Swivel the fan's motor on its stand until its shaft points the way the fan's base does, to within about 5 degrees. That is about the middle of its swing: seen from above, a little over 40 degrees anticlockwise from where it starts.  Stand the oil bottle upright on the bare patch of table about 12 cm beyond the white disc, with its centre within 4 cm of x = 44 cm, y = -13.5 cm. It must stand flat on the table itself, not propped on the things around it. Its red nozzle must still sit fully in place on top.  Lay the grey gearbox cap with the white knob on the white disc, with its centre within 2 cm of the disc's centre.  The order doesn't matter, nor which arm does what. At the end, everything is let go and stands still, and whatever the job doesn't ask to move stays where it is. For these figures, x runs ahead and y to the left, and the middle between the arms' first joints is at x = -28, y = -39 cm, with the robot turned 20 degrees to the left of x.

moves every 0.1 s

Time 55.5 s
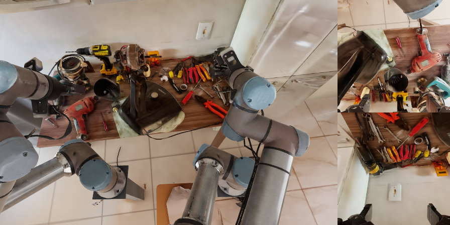C562 R556641381497556583400497499088 L409640348501588548400502498087

R487499499502496501491
R475498498504493501491
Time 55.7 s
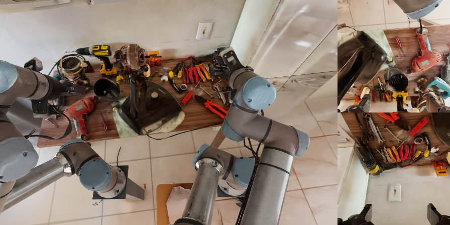C562 R555641381497555583400497498088 L409640348501588548400502498087

R453496496507486502475
R435494495510481503475
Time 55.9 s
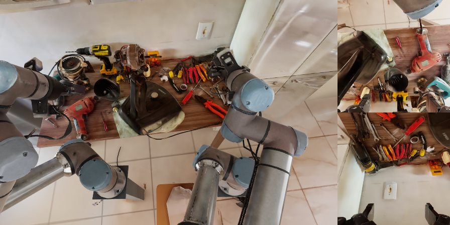C562 R552641381494554584400497495082 L409640348501588548400502498087

R420493493512476503464
R410492492513473504467
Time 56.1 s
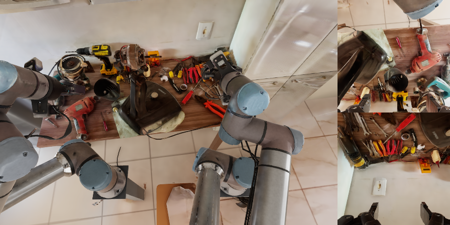C562 R541640380484549586401496483066 L409640348501588548400502498087

R405492491514472504460
R402492490514471504466
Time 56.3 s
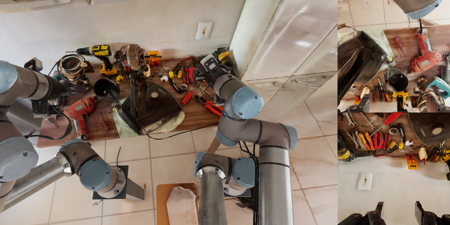C562 R530639379473543586404496472050 L409640348501588548400502498087

R401492490514471504460
R400492489514470504465
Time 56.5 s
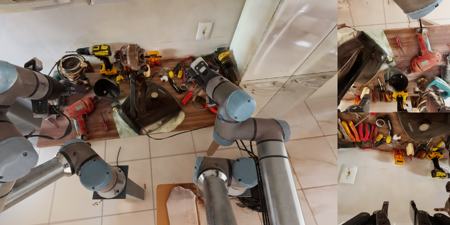C562 R518638378462538584408497460033 L409640348501588548400502498087

R403493495513473504464
R406494500512475504471
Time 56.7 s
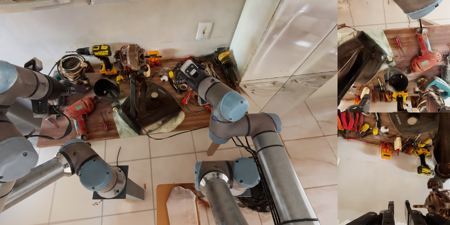C562 R507637378451532581414498449016 L409640348501588548400502498087

R419496511509482503481
R432497521506488502488
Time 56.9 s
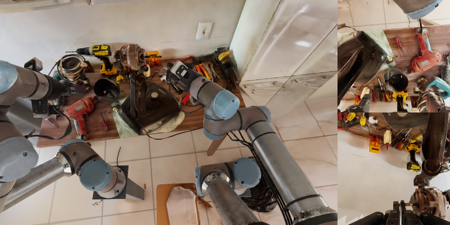C562 R496636378444528578419499442003 L409640348501588548400502498087

R451498526503493501500
R467499528502495501500
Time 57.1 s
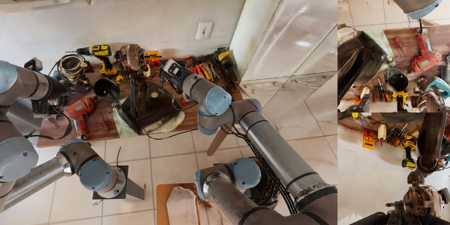C562 R490636381441527576421500439000 L409640348501588548400502498087

R480500528501495500500
R489500528501493500500
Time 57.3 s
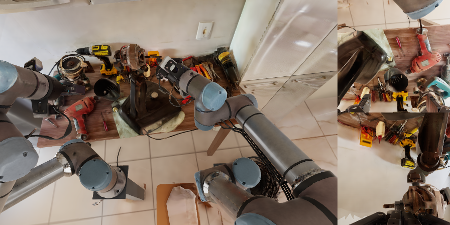C562 R488636384440526576421500438000 L409640348501588548400502498087

R493500528500490500500
R495500528500488500500
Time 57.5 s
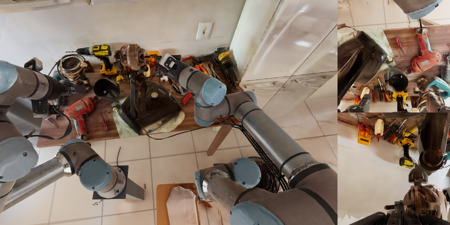C562 R486636387438526574424500436000 L409640348501588548400502498087

R494499528500486500500
R493500527500485500500
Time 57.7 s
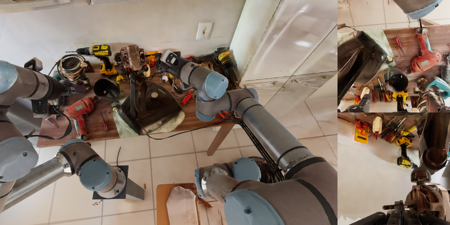C562 R485636391433526569428500430000 L409640348501588548400502498087

R491500526500485500500
R490500524500485500500
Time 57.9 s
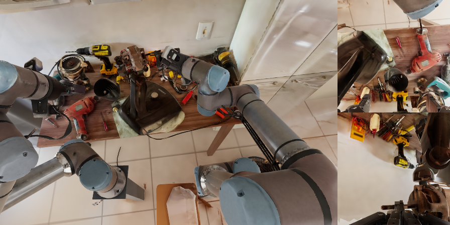C562 R484636394429526565433500426000 L409640348501588548400502498087

R492500518500489500500
R495500512500493500500
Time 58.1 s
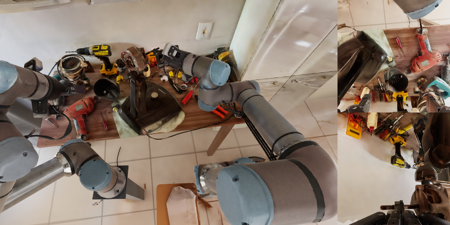C562 R483636397425526561437500422000 L409640348501588548400502498087

R498500507500496500500
R499500504
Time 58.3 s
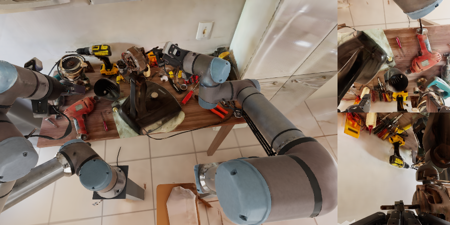C562 R483636398424526560438500421000 L409640348501588548400502498087

R500500503
hold
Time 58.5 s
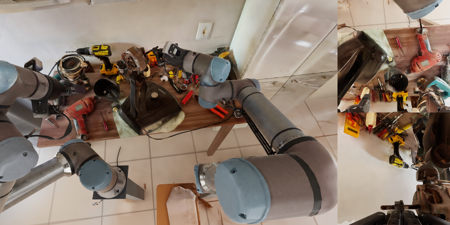C562 R483636398424526559439500421000 L409640348501588548400502498087

hold
hold
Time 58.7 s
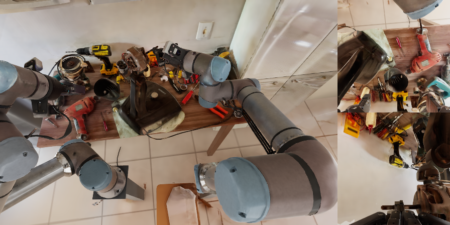C562 R483636398424526559439500421000 L409640348501588548400502498087

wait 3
R499500501500499500500
R498500502500498500500
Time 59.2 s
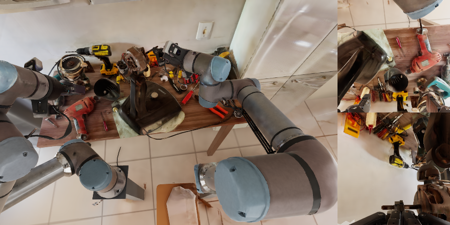C562 R483636399423526559439500421000 L409640348501588548400502498087

R498500502
R498500502
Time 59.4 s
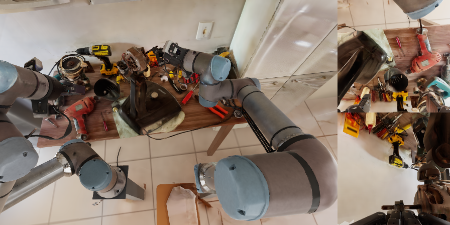C562 R482636399423526558440500420000 L409640348501588548400502498087

R510502500500499500514
R522505499
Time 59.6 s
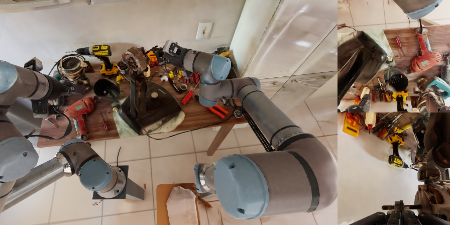C562 R482636399423526558440500420000 L409640348501588548400502498087

R535514503499500499515
R544522507498500497515
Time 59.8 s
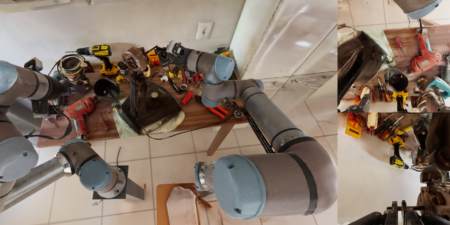C562 R487637399423527558440500420012 L409640348501588548400502498087

R541536519496500494524 L498511503499498497495
R535548530493500491518 L497523507499496493495
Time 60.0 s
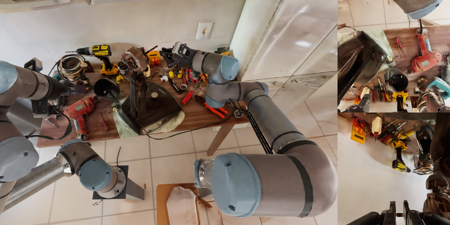C562 R491640400423528557440500420015 L409640348501588548400502498087

R526557539492501490535 L494544513498492487485
R520563544490501488534 L491561519497489483485
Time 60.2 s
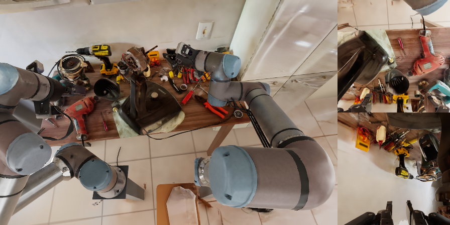C562 R496648406425534556440500420029 L408645349504588547400507495083

R512566547490502488538 L488577524496486478478
R506568548490503487530 L485588527496484475479
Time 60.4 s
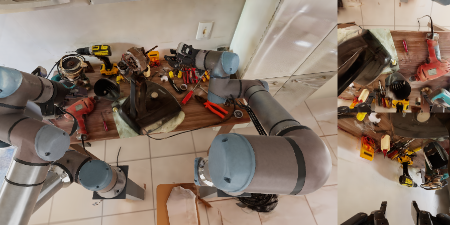C562 R497653410427539556439500420042 L408651351507589546401513491073

R494573549489505487526 L483594528496483473476
R485577551489507487519 L482598529496482472477
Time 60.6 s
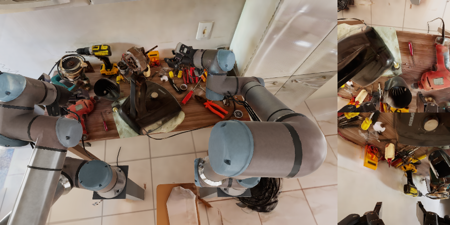C562 R498662416430545555438500421058 L406662354514588545404523483061

R474580551488509486516 L482600528495482471476
R466582552488511486511 L482601528495482471478
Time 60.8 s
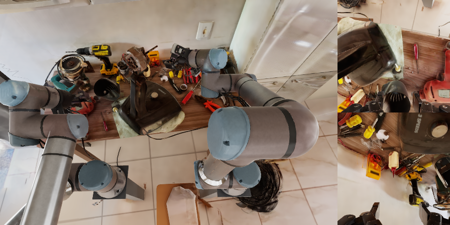C562 R495673424435553555435499424067 L404677359523587544411537474049

R461583551488512487514 L485601528495481470476
R457583550488513487511 L488601528495481470477
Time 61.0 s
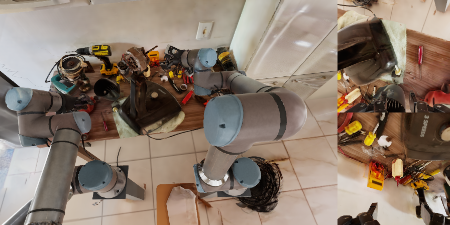C562 R491683430441560555431499427073 L402689363530585544418546466038

R450581547488515488510 L501599528495480468486
R444579544488517488508 L514597528494479467486
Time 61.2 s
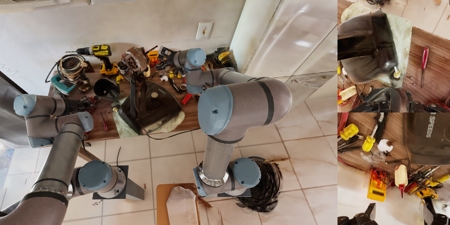C562 R485693436448565555427499432079 L401701367537581545428556459026

R441570537489518489500 L526588526494480468500
R439563531489518491500 L535579523494481469500
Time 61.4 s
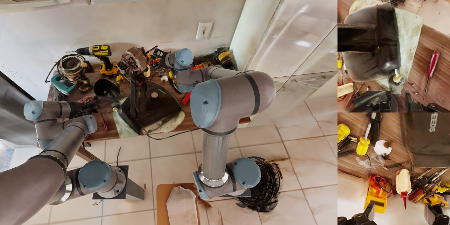C562 R478702441455571555422499437081 L404713371544577547440564452025

R446550522491516493500 L534563518495484475500
R454539516493513494500 L531549514496487479500
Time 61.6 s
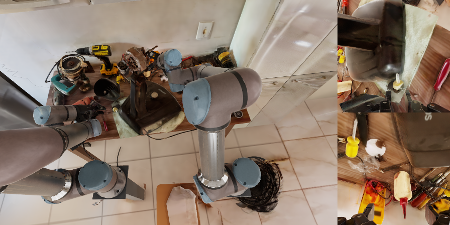C562 R472709445461574555418499443082 L408721374549572549452569446024

R468526510496509496500 L522532508497492486500
R480516505498506498500 L514519504498495491500
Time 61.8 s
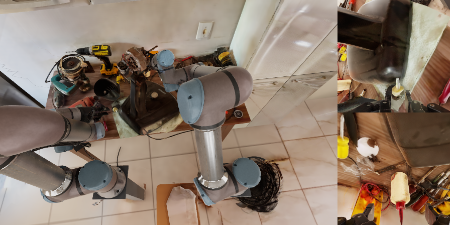C562 R467712446465576555415500447082 L411725375552570550459571443024

R489509502499503499500 L508511502499498495500
R494505501 L504505501
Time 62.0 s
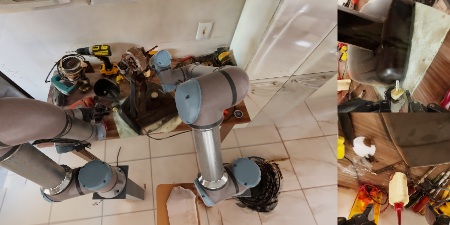C562 R466713447467576555414500448082 L412727375553569550461572442024

R497502500 L502503500
R498501500 L502501500
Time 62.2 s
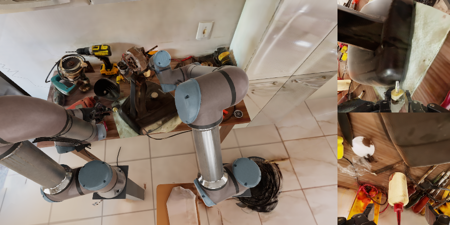C562 R465714447467577555414500449082 L412727375553568550462572442024

hold
hold
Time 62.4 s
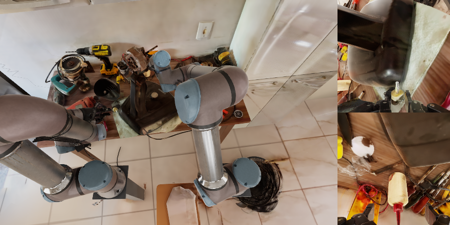C562 R465714447467577555414500449082 L412727375554568550462572442024

hold
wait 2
R497509505 L505506504500498501500
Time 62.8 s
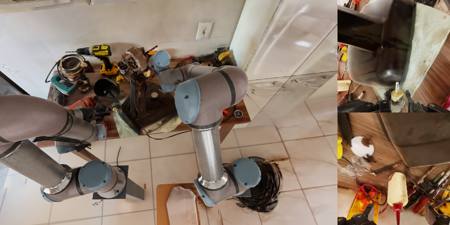C562 R465714447467577555414500449082 L413727375554568550462572442024

R494518510 L510512507500496501500
R491528516500500500493 L514518510500496500500
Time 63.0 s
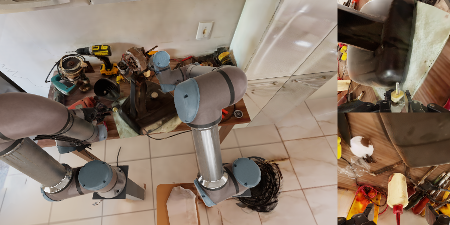C562 R465716448467577555414500448082 L414729376553568551462572442024

R488534521500500500493 L517521512500496500500
R488534521500500500489 L517520512
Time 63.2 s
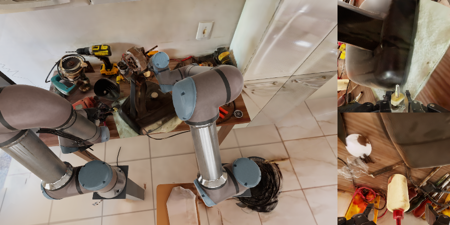C562 R463720450467577555414500448080 L416731377552568551463572441024

R488531520500500500489 L515517510
R490527517500500500488 L513515509
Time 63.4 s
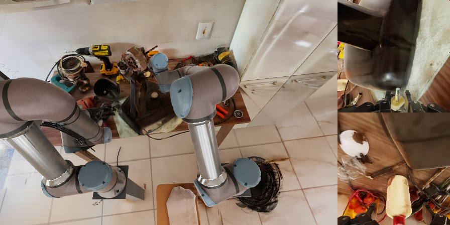C562 R462724452467577555414500448074 L418733379551568552464572441024

R491523516500500500491 L511513508
R493516511500500500460 L508509506
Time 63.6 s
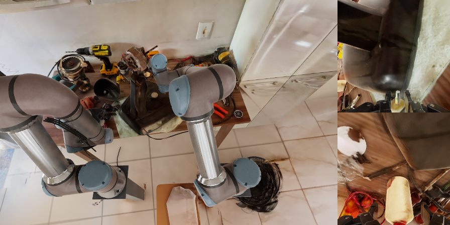C562 R461726454467577555414500448071 L419734379551568552464572441024

R495511508500500500460 L505506504
R497506505500500500460 L503504503500500500476
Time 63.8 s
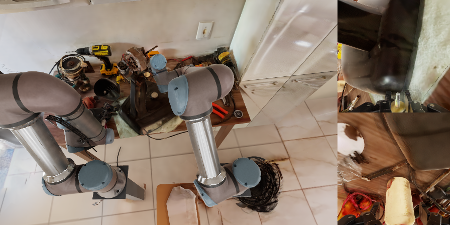C562 R460728455467577555414500448061 L420736380551568552464572441024

R498503503500500500460 L501502502500500500476
R499501502500500500460 L501501501500500500476
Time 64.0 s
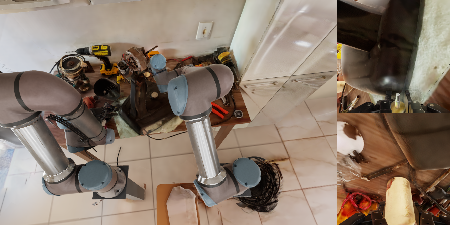C562 R460728456467577555414500448048 L420736380551568552464572441016

R500501501500500500460
R500493500500500500460 L499492500500500500492
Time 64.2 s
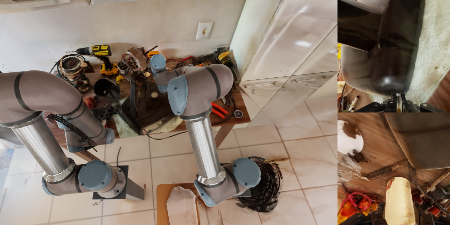C562 R460728456467577555414500448048 L420736380551568552464572441008

R501485500500500500460 L498484499500500500493
R502475496 L495474494500500500493
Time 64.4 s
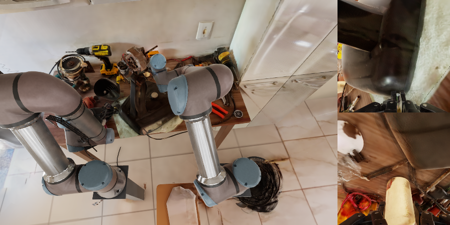C562 R460728456467577554414500448048 L420735380551568552464572441008

R504465494 L493466489
R505463492 L491461482
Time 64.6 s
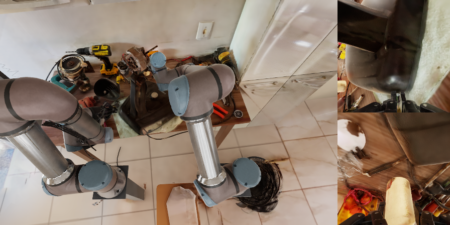C562 R460725456467577554414500448048 L420732380551568552464572441008

R506467491 L489458477
R505476493 L490462477
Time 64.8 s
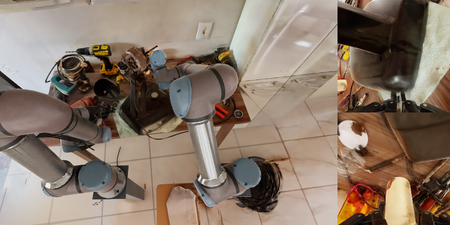C562 R460720454467577554414500448048 L418726377551568552464572441008

R504483495 L491468479
R503490497 L493478484
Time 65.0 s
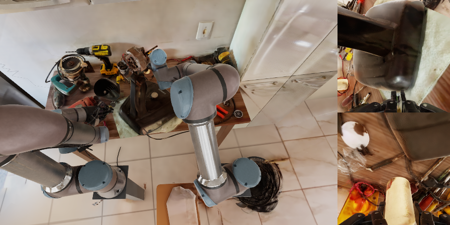C562 R461718453467577554414500448048 L417722375551568552464572441008

R502493499 L496486489
R502495500 L497492493
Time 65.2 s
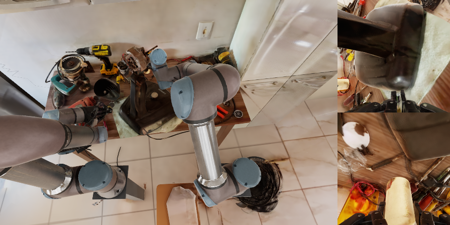C562 R461718453467577554414500448048 L416720373551568552464572441008

R501496500 L499496496
R501497500 L499498497
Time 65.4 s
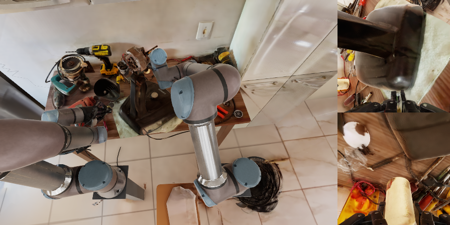C562 R461717453467577554414500448048 L416719373551568552464572441008

R501498500 L499499498
hold
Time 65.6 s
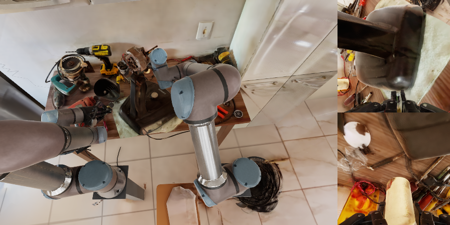C562 R461717453467577555414500448048 L416719373551568552464572441008

hold
hold
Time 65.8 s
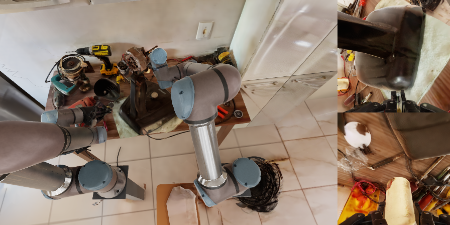C562 R461717453467577555414500448048 L416719372551568552464572441008

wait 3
R511500500500501500490
R523499501500503500490
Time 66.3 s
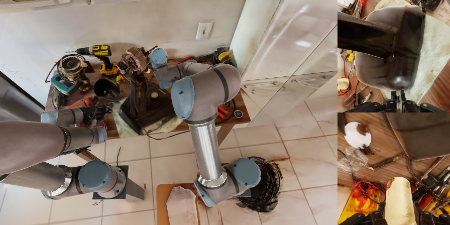C562 R462717453467577555414500449048 L416719372551568552464572441008

R544498502500505500490
R562496503501506500490
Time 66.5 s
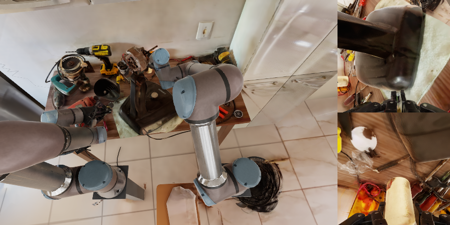C562 R466717453468577555413500450047 L416719372551568552464572441008

R573497513500507500490
R579498523500508500490
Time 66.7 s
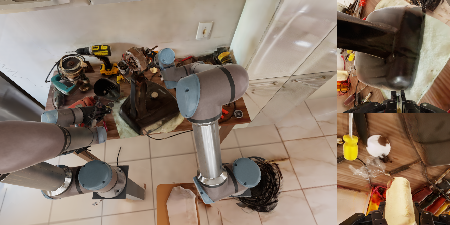C562 R473717454469577556412500452047 L416719372551568552464572441008

R572501538500508500490
R563504551500507500490
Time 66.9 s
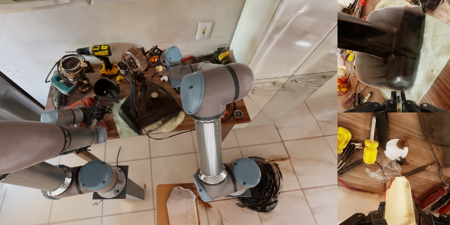C562 R484716458472577557410500456047 L416719372551568552464572441008

R552507560500506500490 L502498495498503505493
R544511566500506500490 L503495490496506510493
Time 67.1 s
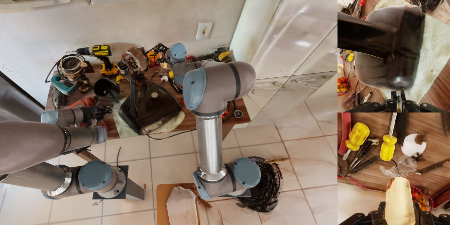C562 R491717465473577558409500458047 L416719372551569551463571441008

R533519554500504500490 L505490482492511519493
R523527541500503500490 L506485474488514526493
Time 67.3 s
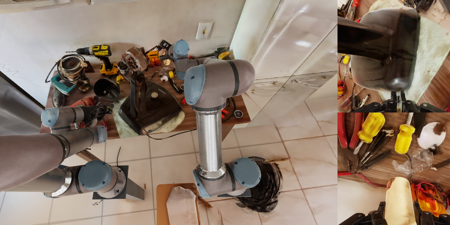C562 R495719473474577559408500460047 L417718370548574547456567440008

R514530526 L507481467485518533493
R508529514 L508478461483521537493
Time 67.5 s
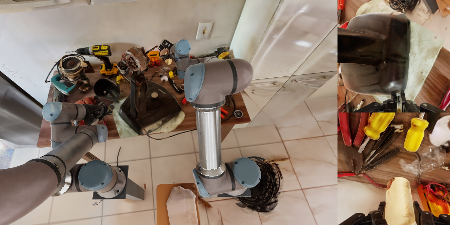C562 R497722476475577559408500461047 L418716367541582539444557440008

R504526508 L508476457482522540493
R502522504 L507475455481523542493
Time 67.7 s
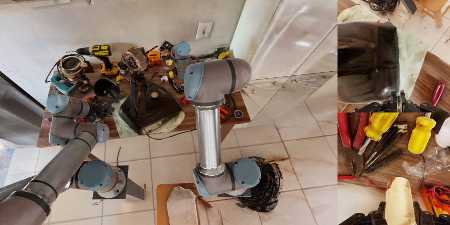C562 R498725477475577559408500461047 L419714362530591529431542441008

R501516502 L518474452483520541493
R500511501 L529473449485517540493
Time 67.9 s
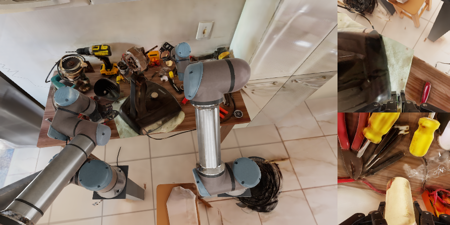C562 R498727478475577559408500461047 L421711357516597519420524445008

R500507501500500500525 L548475449492508533493
R500504500500500500525 L564477449498501526493
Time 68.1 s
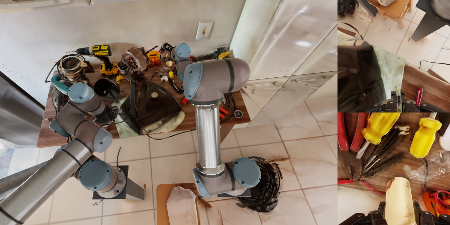C562 R498728478475577559408500461047 L427708350502599513415509449008

R500502500500500500525 L578480454504494519493
R500501500500500500525 L587483458508490513493
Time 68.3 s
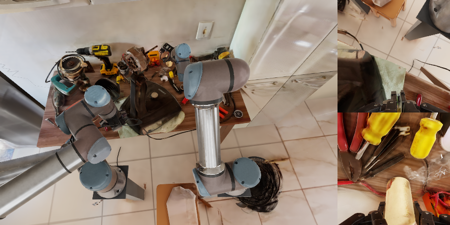C562 R498729478475577559408500461056 L436706345493599514415501447008

R503490493500500500524 L594485468510489510493
R506479486500500500509 L600486476510489507493
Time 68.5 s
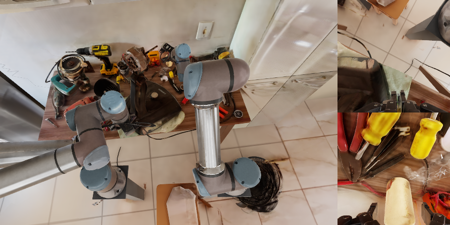C562 R498729478475577559408500461073 L444704341489598516417499444008

R512462475 L603487491508491505493
R517447466 L605488503507493504493
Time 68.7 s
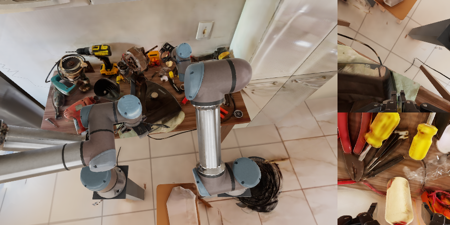C562 R499726476475577559408500461072 L456703339485597520420499441008

R530440458500501500500 L604490520506495502493
R541437453500502500500 L601493533506495501493
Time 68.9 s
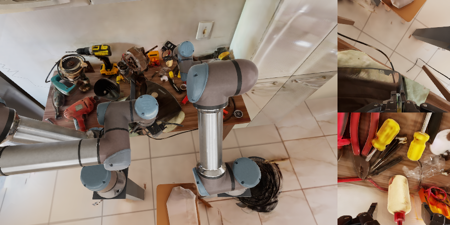C562 R501720472475577559408500461072 L469701340483596522421500438008

R557437448500504500500 L593497550508492498493
R571439445500506500500 L585501563511488495493
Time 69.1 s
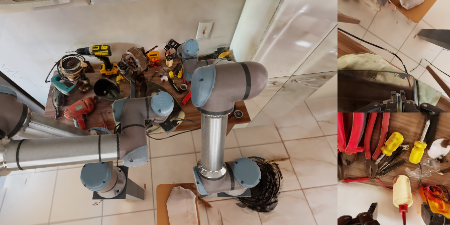C562 R506712466476577559408500462072 L481700344482595524422501437008

R580441443500507500506 L571507578515481492493
R586442441500507500506 L558511589518475489493
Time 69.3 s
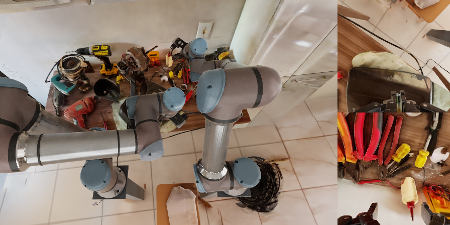C562 R518703458478577560406500465072 L493700354483594529428508431008

R589443441500507500508 L545515597521470486493
R591444440500507500508 L535517603523466484493
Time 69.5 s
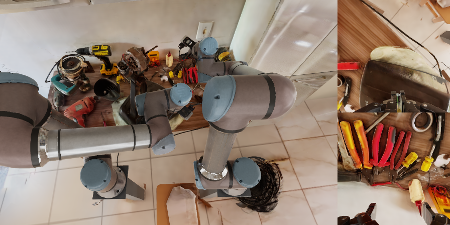C562 R526698453479577560406500467076 L498702363484593533434515426008

R591444440500507500507 L528518605525464482493
R591445439500508500505 L524519607525463481493
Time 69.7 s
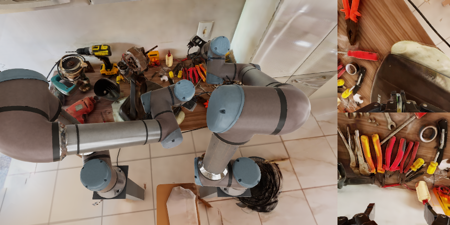C562 R540690444481577561404500471080 L503704378486590542451530418008

R590445440500508500506 L521520607526462481493
R590446440500508500505 L520520608526462481493
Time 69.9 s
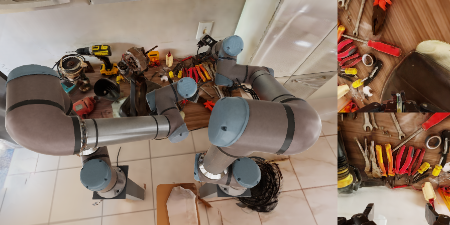C562 R551683437483577562403500474083 L506707391485586549467543416008

R583450444500507500505 L512524607525463481493
R576454448500506500500 L505527606525464480493
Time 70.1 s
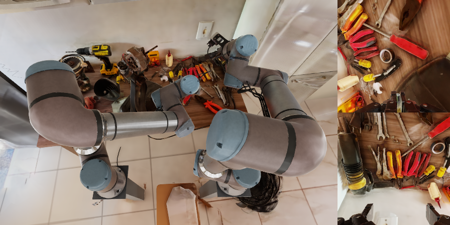C562 R562677430485577562403500477085 L508709404484581556484554417008

R561462458500505500500 L490534602523467480493
R548470466500504500500 L478540598521469480493
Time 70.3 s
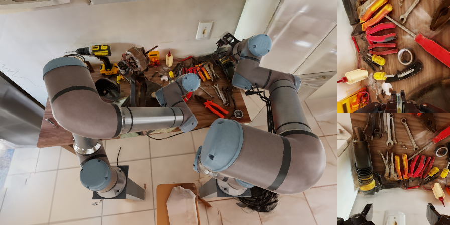C562 R570672425487577563402500479087 L508713416482577561500562422008

R531480477 L466543591519473480493
R519487485 L459545585517475481493
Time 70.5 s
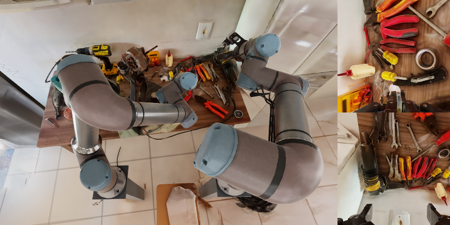C562 R574669422488577563402500481087 L505718428481573565515568428008

R510493491 L462545567514481484493
R504496495 L468545551510486488493
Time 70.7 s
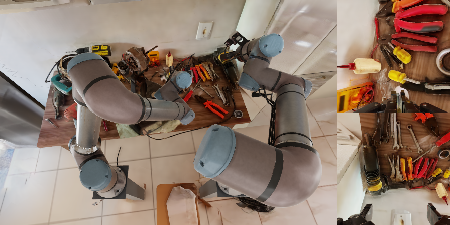C562 R576668421488577563402500481087 L501723437480571568526571434008

R501498497 L478540532507491492493
R500499498 L487536519504495496493
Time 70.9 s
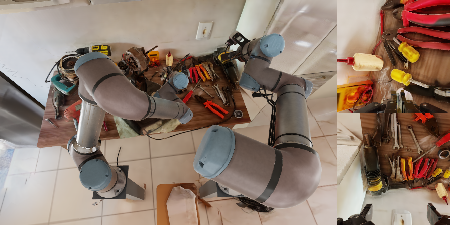C562 R576668420488577563402500481087 L498727441480569569531572437008

L492529510502497498493
L496524505
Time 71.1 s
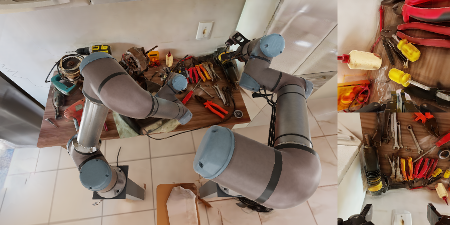C562 R576668420488577563402500481087 L497732442480568570533572439008

L497517503
L498511502
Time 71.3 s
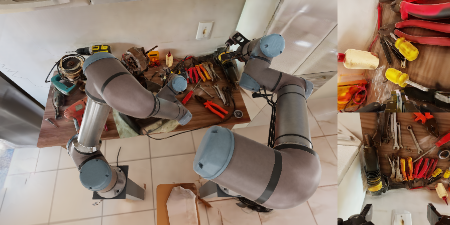C562 R576668420488577563402500481087 L496735443480568570533572439008

L499506501
L499503501
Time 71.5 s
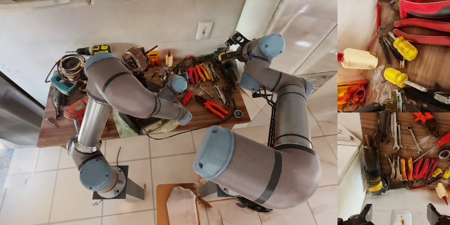C562 R576668420488577563402500481087 L496735443480568570533572439008

hold
hold
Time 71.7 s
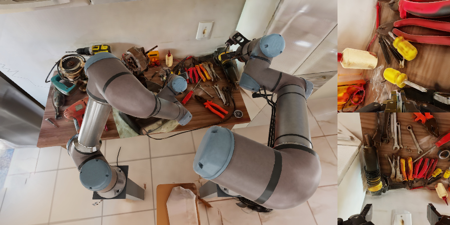C562 R576668420488577563402500481087 L496736443480568570534572439008

hold
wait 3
L500499499500500500514
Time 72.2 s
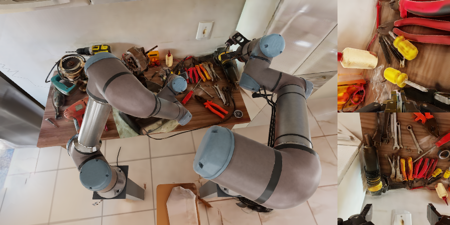C562 R576668420488577563402500481087 L496736443480568570534572439008

L500499499500500500513
L500499499500500500513
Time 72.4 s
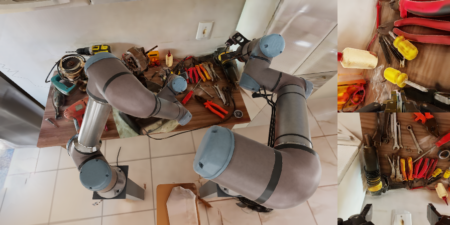C562 R576668420488577563402500481087 L496736443480568570534572439013

L500499499500500500513
L501492491500500500505
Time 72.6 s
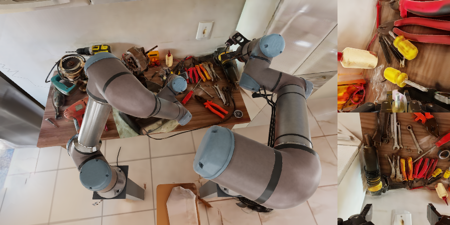C562 R576668420488577563402500481087 L496736443479568570534572439021

L502485484
L508477478500500500513
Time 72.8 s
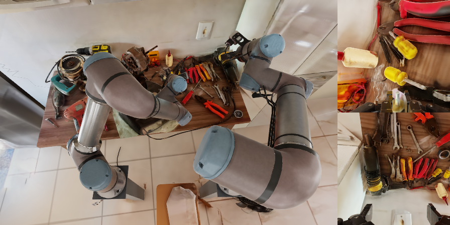C562 R576668420488577563402500481087 L496735442479568570534572439021

L513471474500500500513
L521468475500500500526
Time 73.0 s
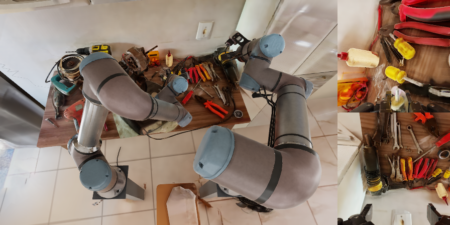C562 R576668420488577563402500481087 L498731439479568570534572439029

L528465477500500500525
L533464479500500500531
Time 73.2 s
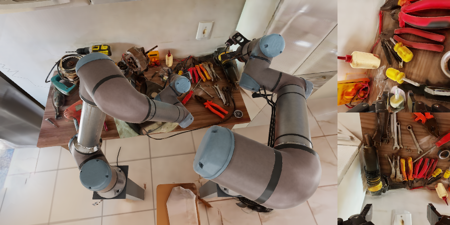C562 R576668420488577563402500481087 L500727436479568570534572439041

L537463481500500500530
L539463482500500500532
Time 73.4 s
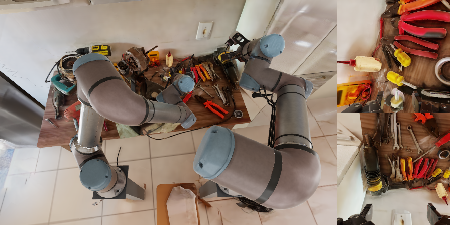C562 R576668420488577563402500481087 L505723433479568570534572439056

L540463483500500500530
L536467485500500500525
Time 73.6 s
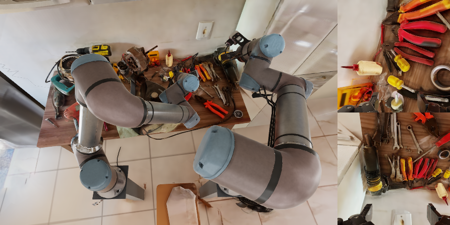C562 R576668420488577563402500481087 L508719432479568570534572439064

L532471487500500500524
L523479491500500500509
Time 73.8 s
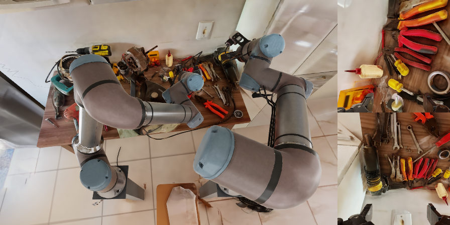C562 R576668420488577563402500481087 L513715429479569570534572439084

L515486494500501499508
L508492497
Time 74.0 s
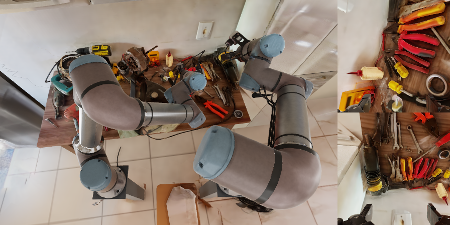C562 R576668420488577563402500481087 L515713429479569570534572439088

L504496499
L503498500
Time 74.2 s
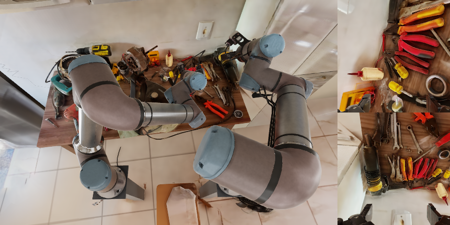C562 R576668420488577563402500481087 L516712428480569570534572439088

L502499500
hold
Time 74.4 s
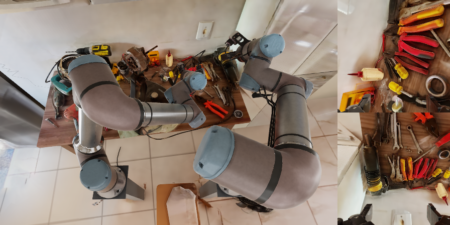C562 R576668420488577563402500481087 L516712428480569570534572439088

hold
hold
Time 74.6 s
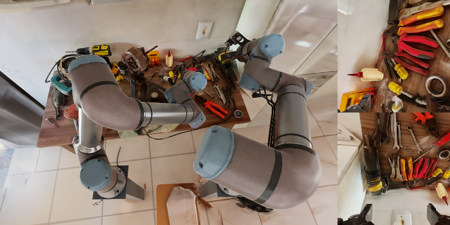C562 R576668420488577563402500481087 L516712428480569570534572439088

hold
hold
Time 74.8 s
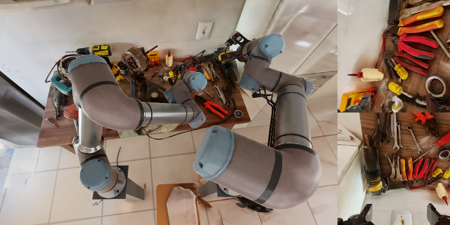C562 R576668420488577563402500481087 L516712428480569570534572439088

hold
hold
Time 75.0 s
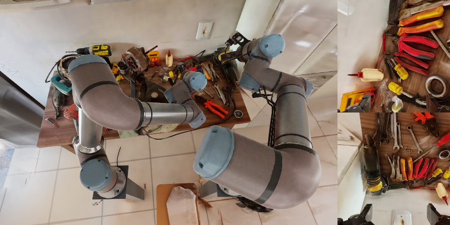C562 R576668420488577563402500481087 L516712428480569570534572439088

hold
hold
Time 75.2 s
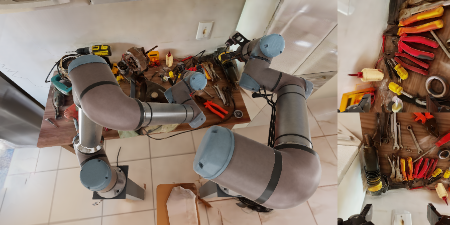C562 R576668420488577563402500481087 L516712428480569570534572439088

hold
hold
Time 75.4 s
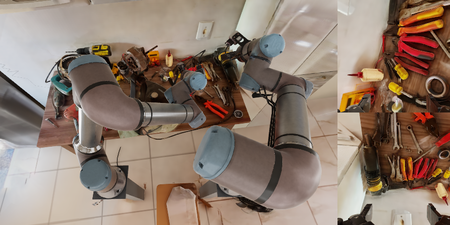C562 R576668420488577563402500481087 L516712428480569570534572439088

done
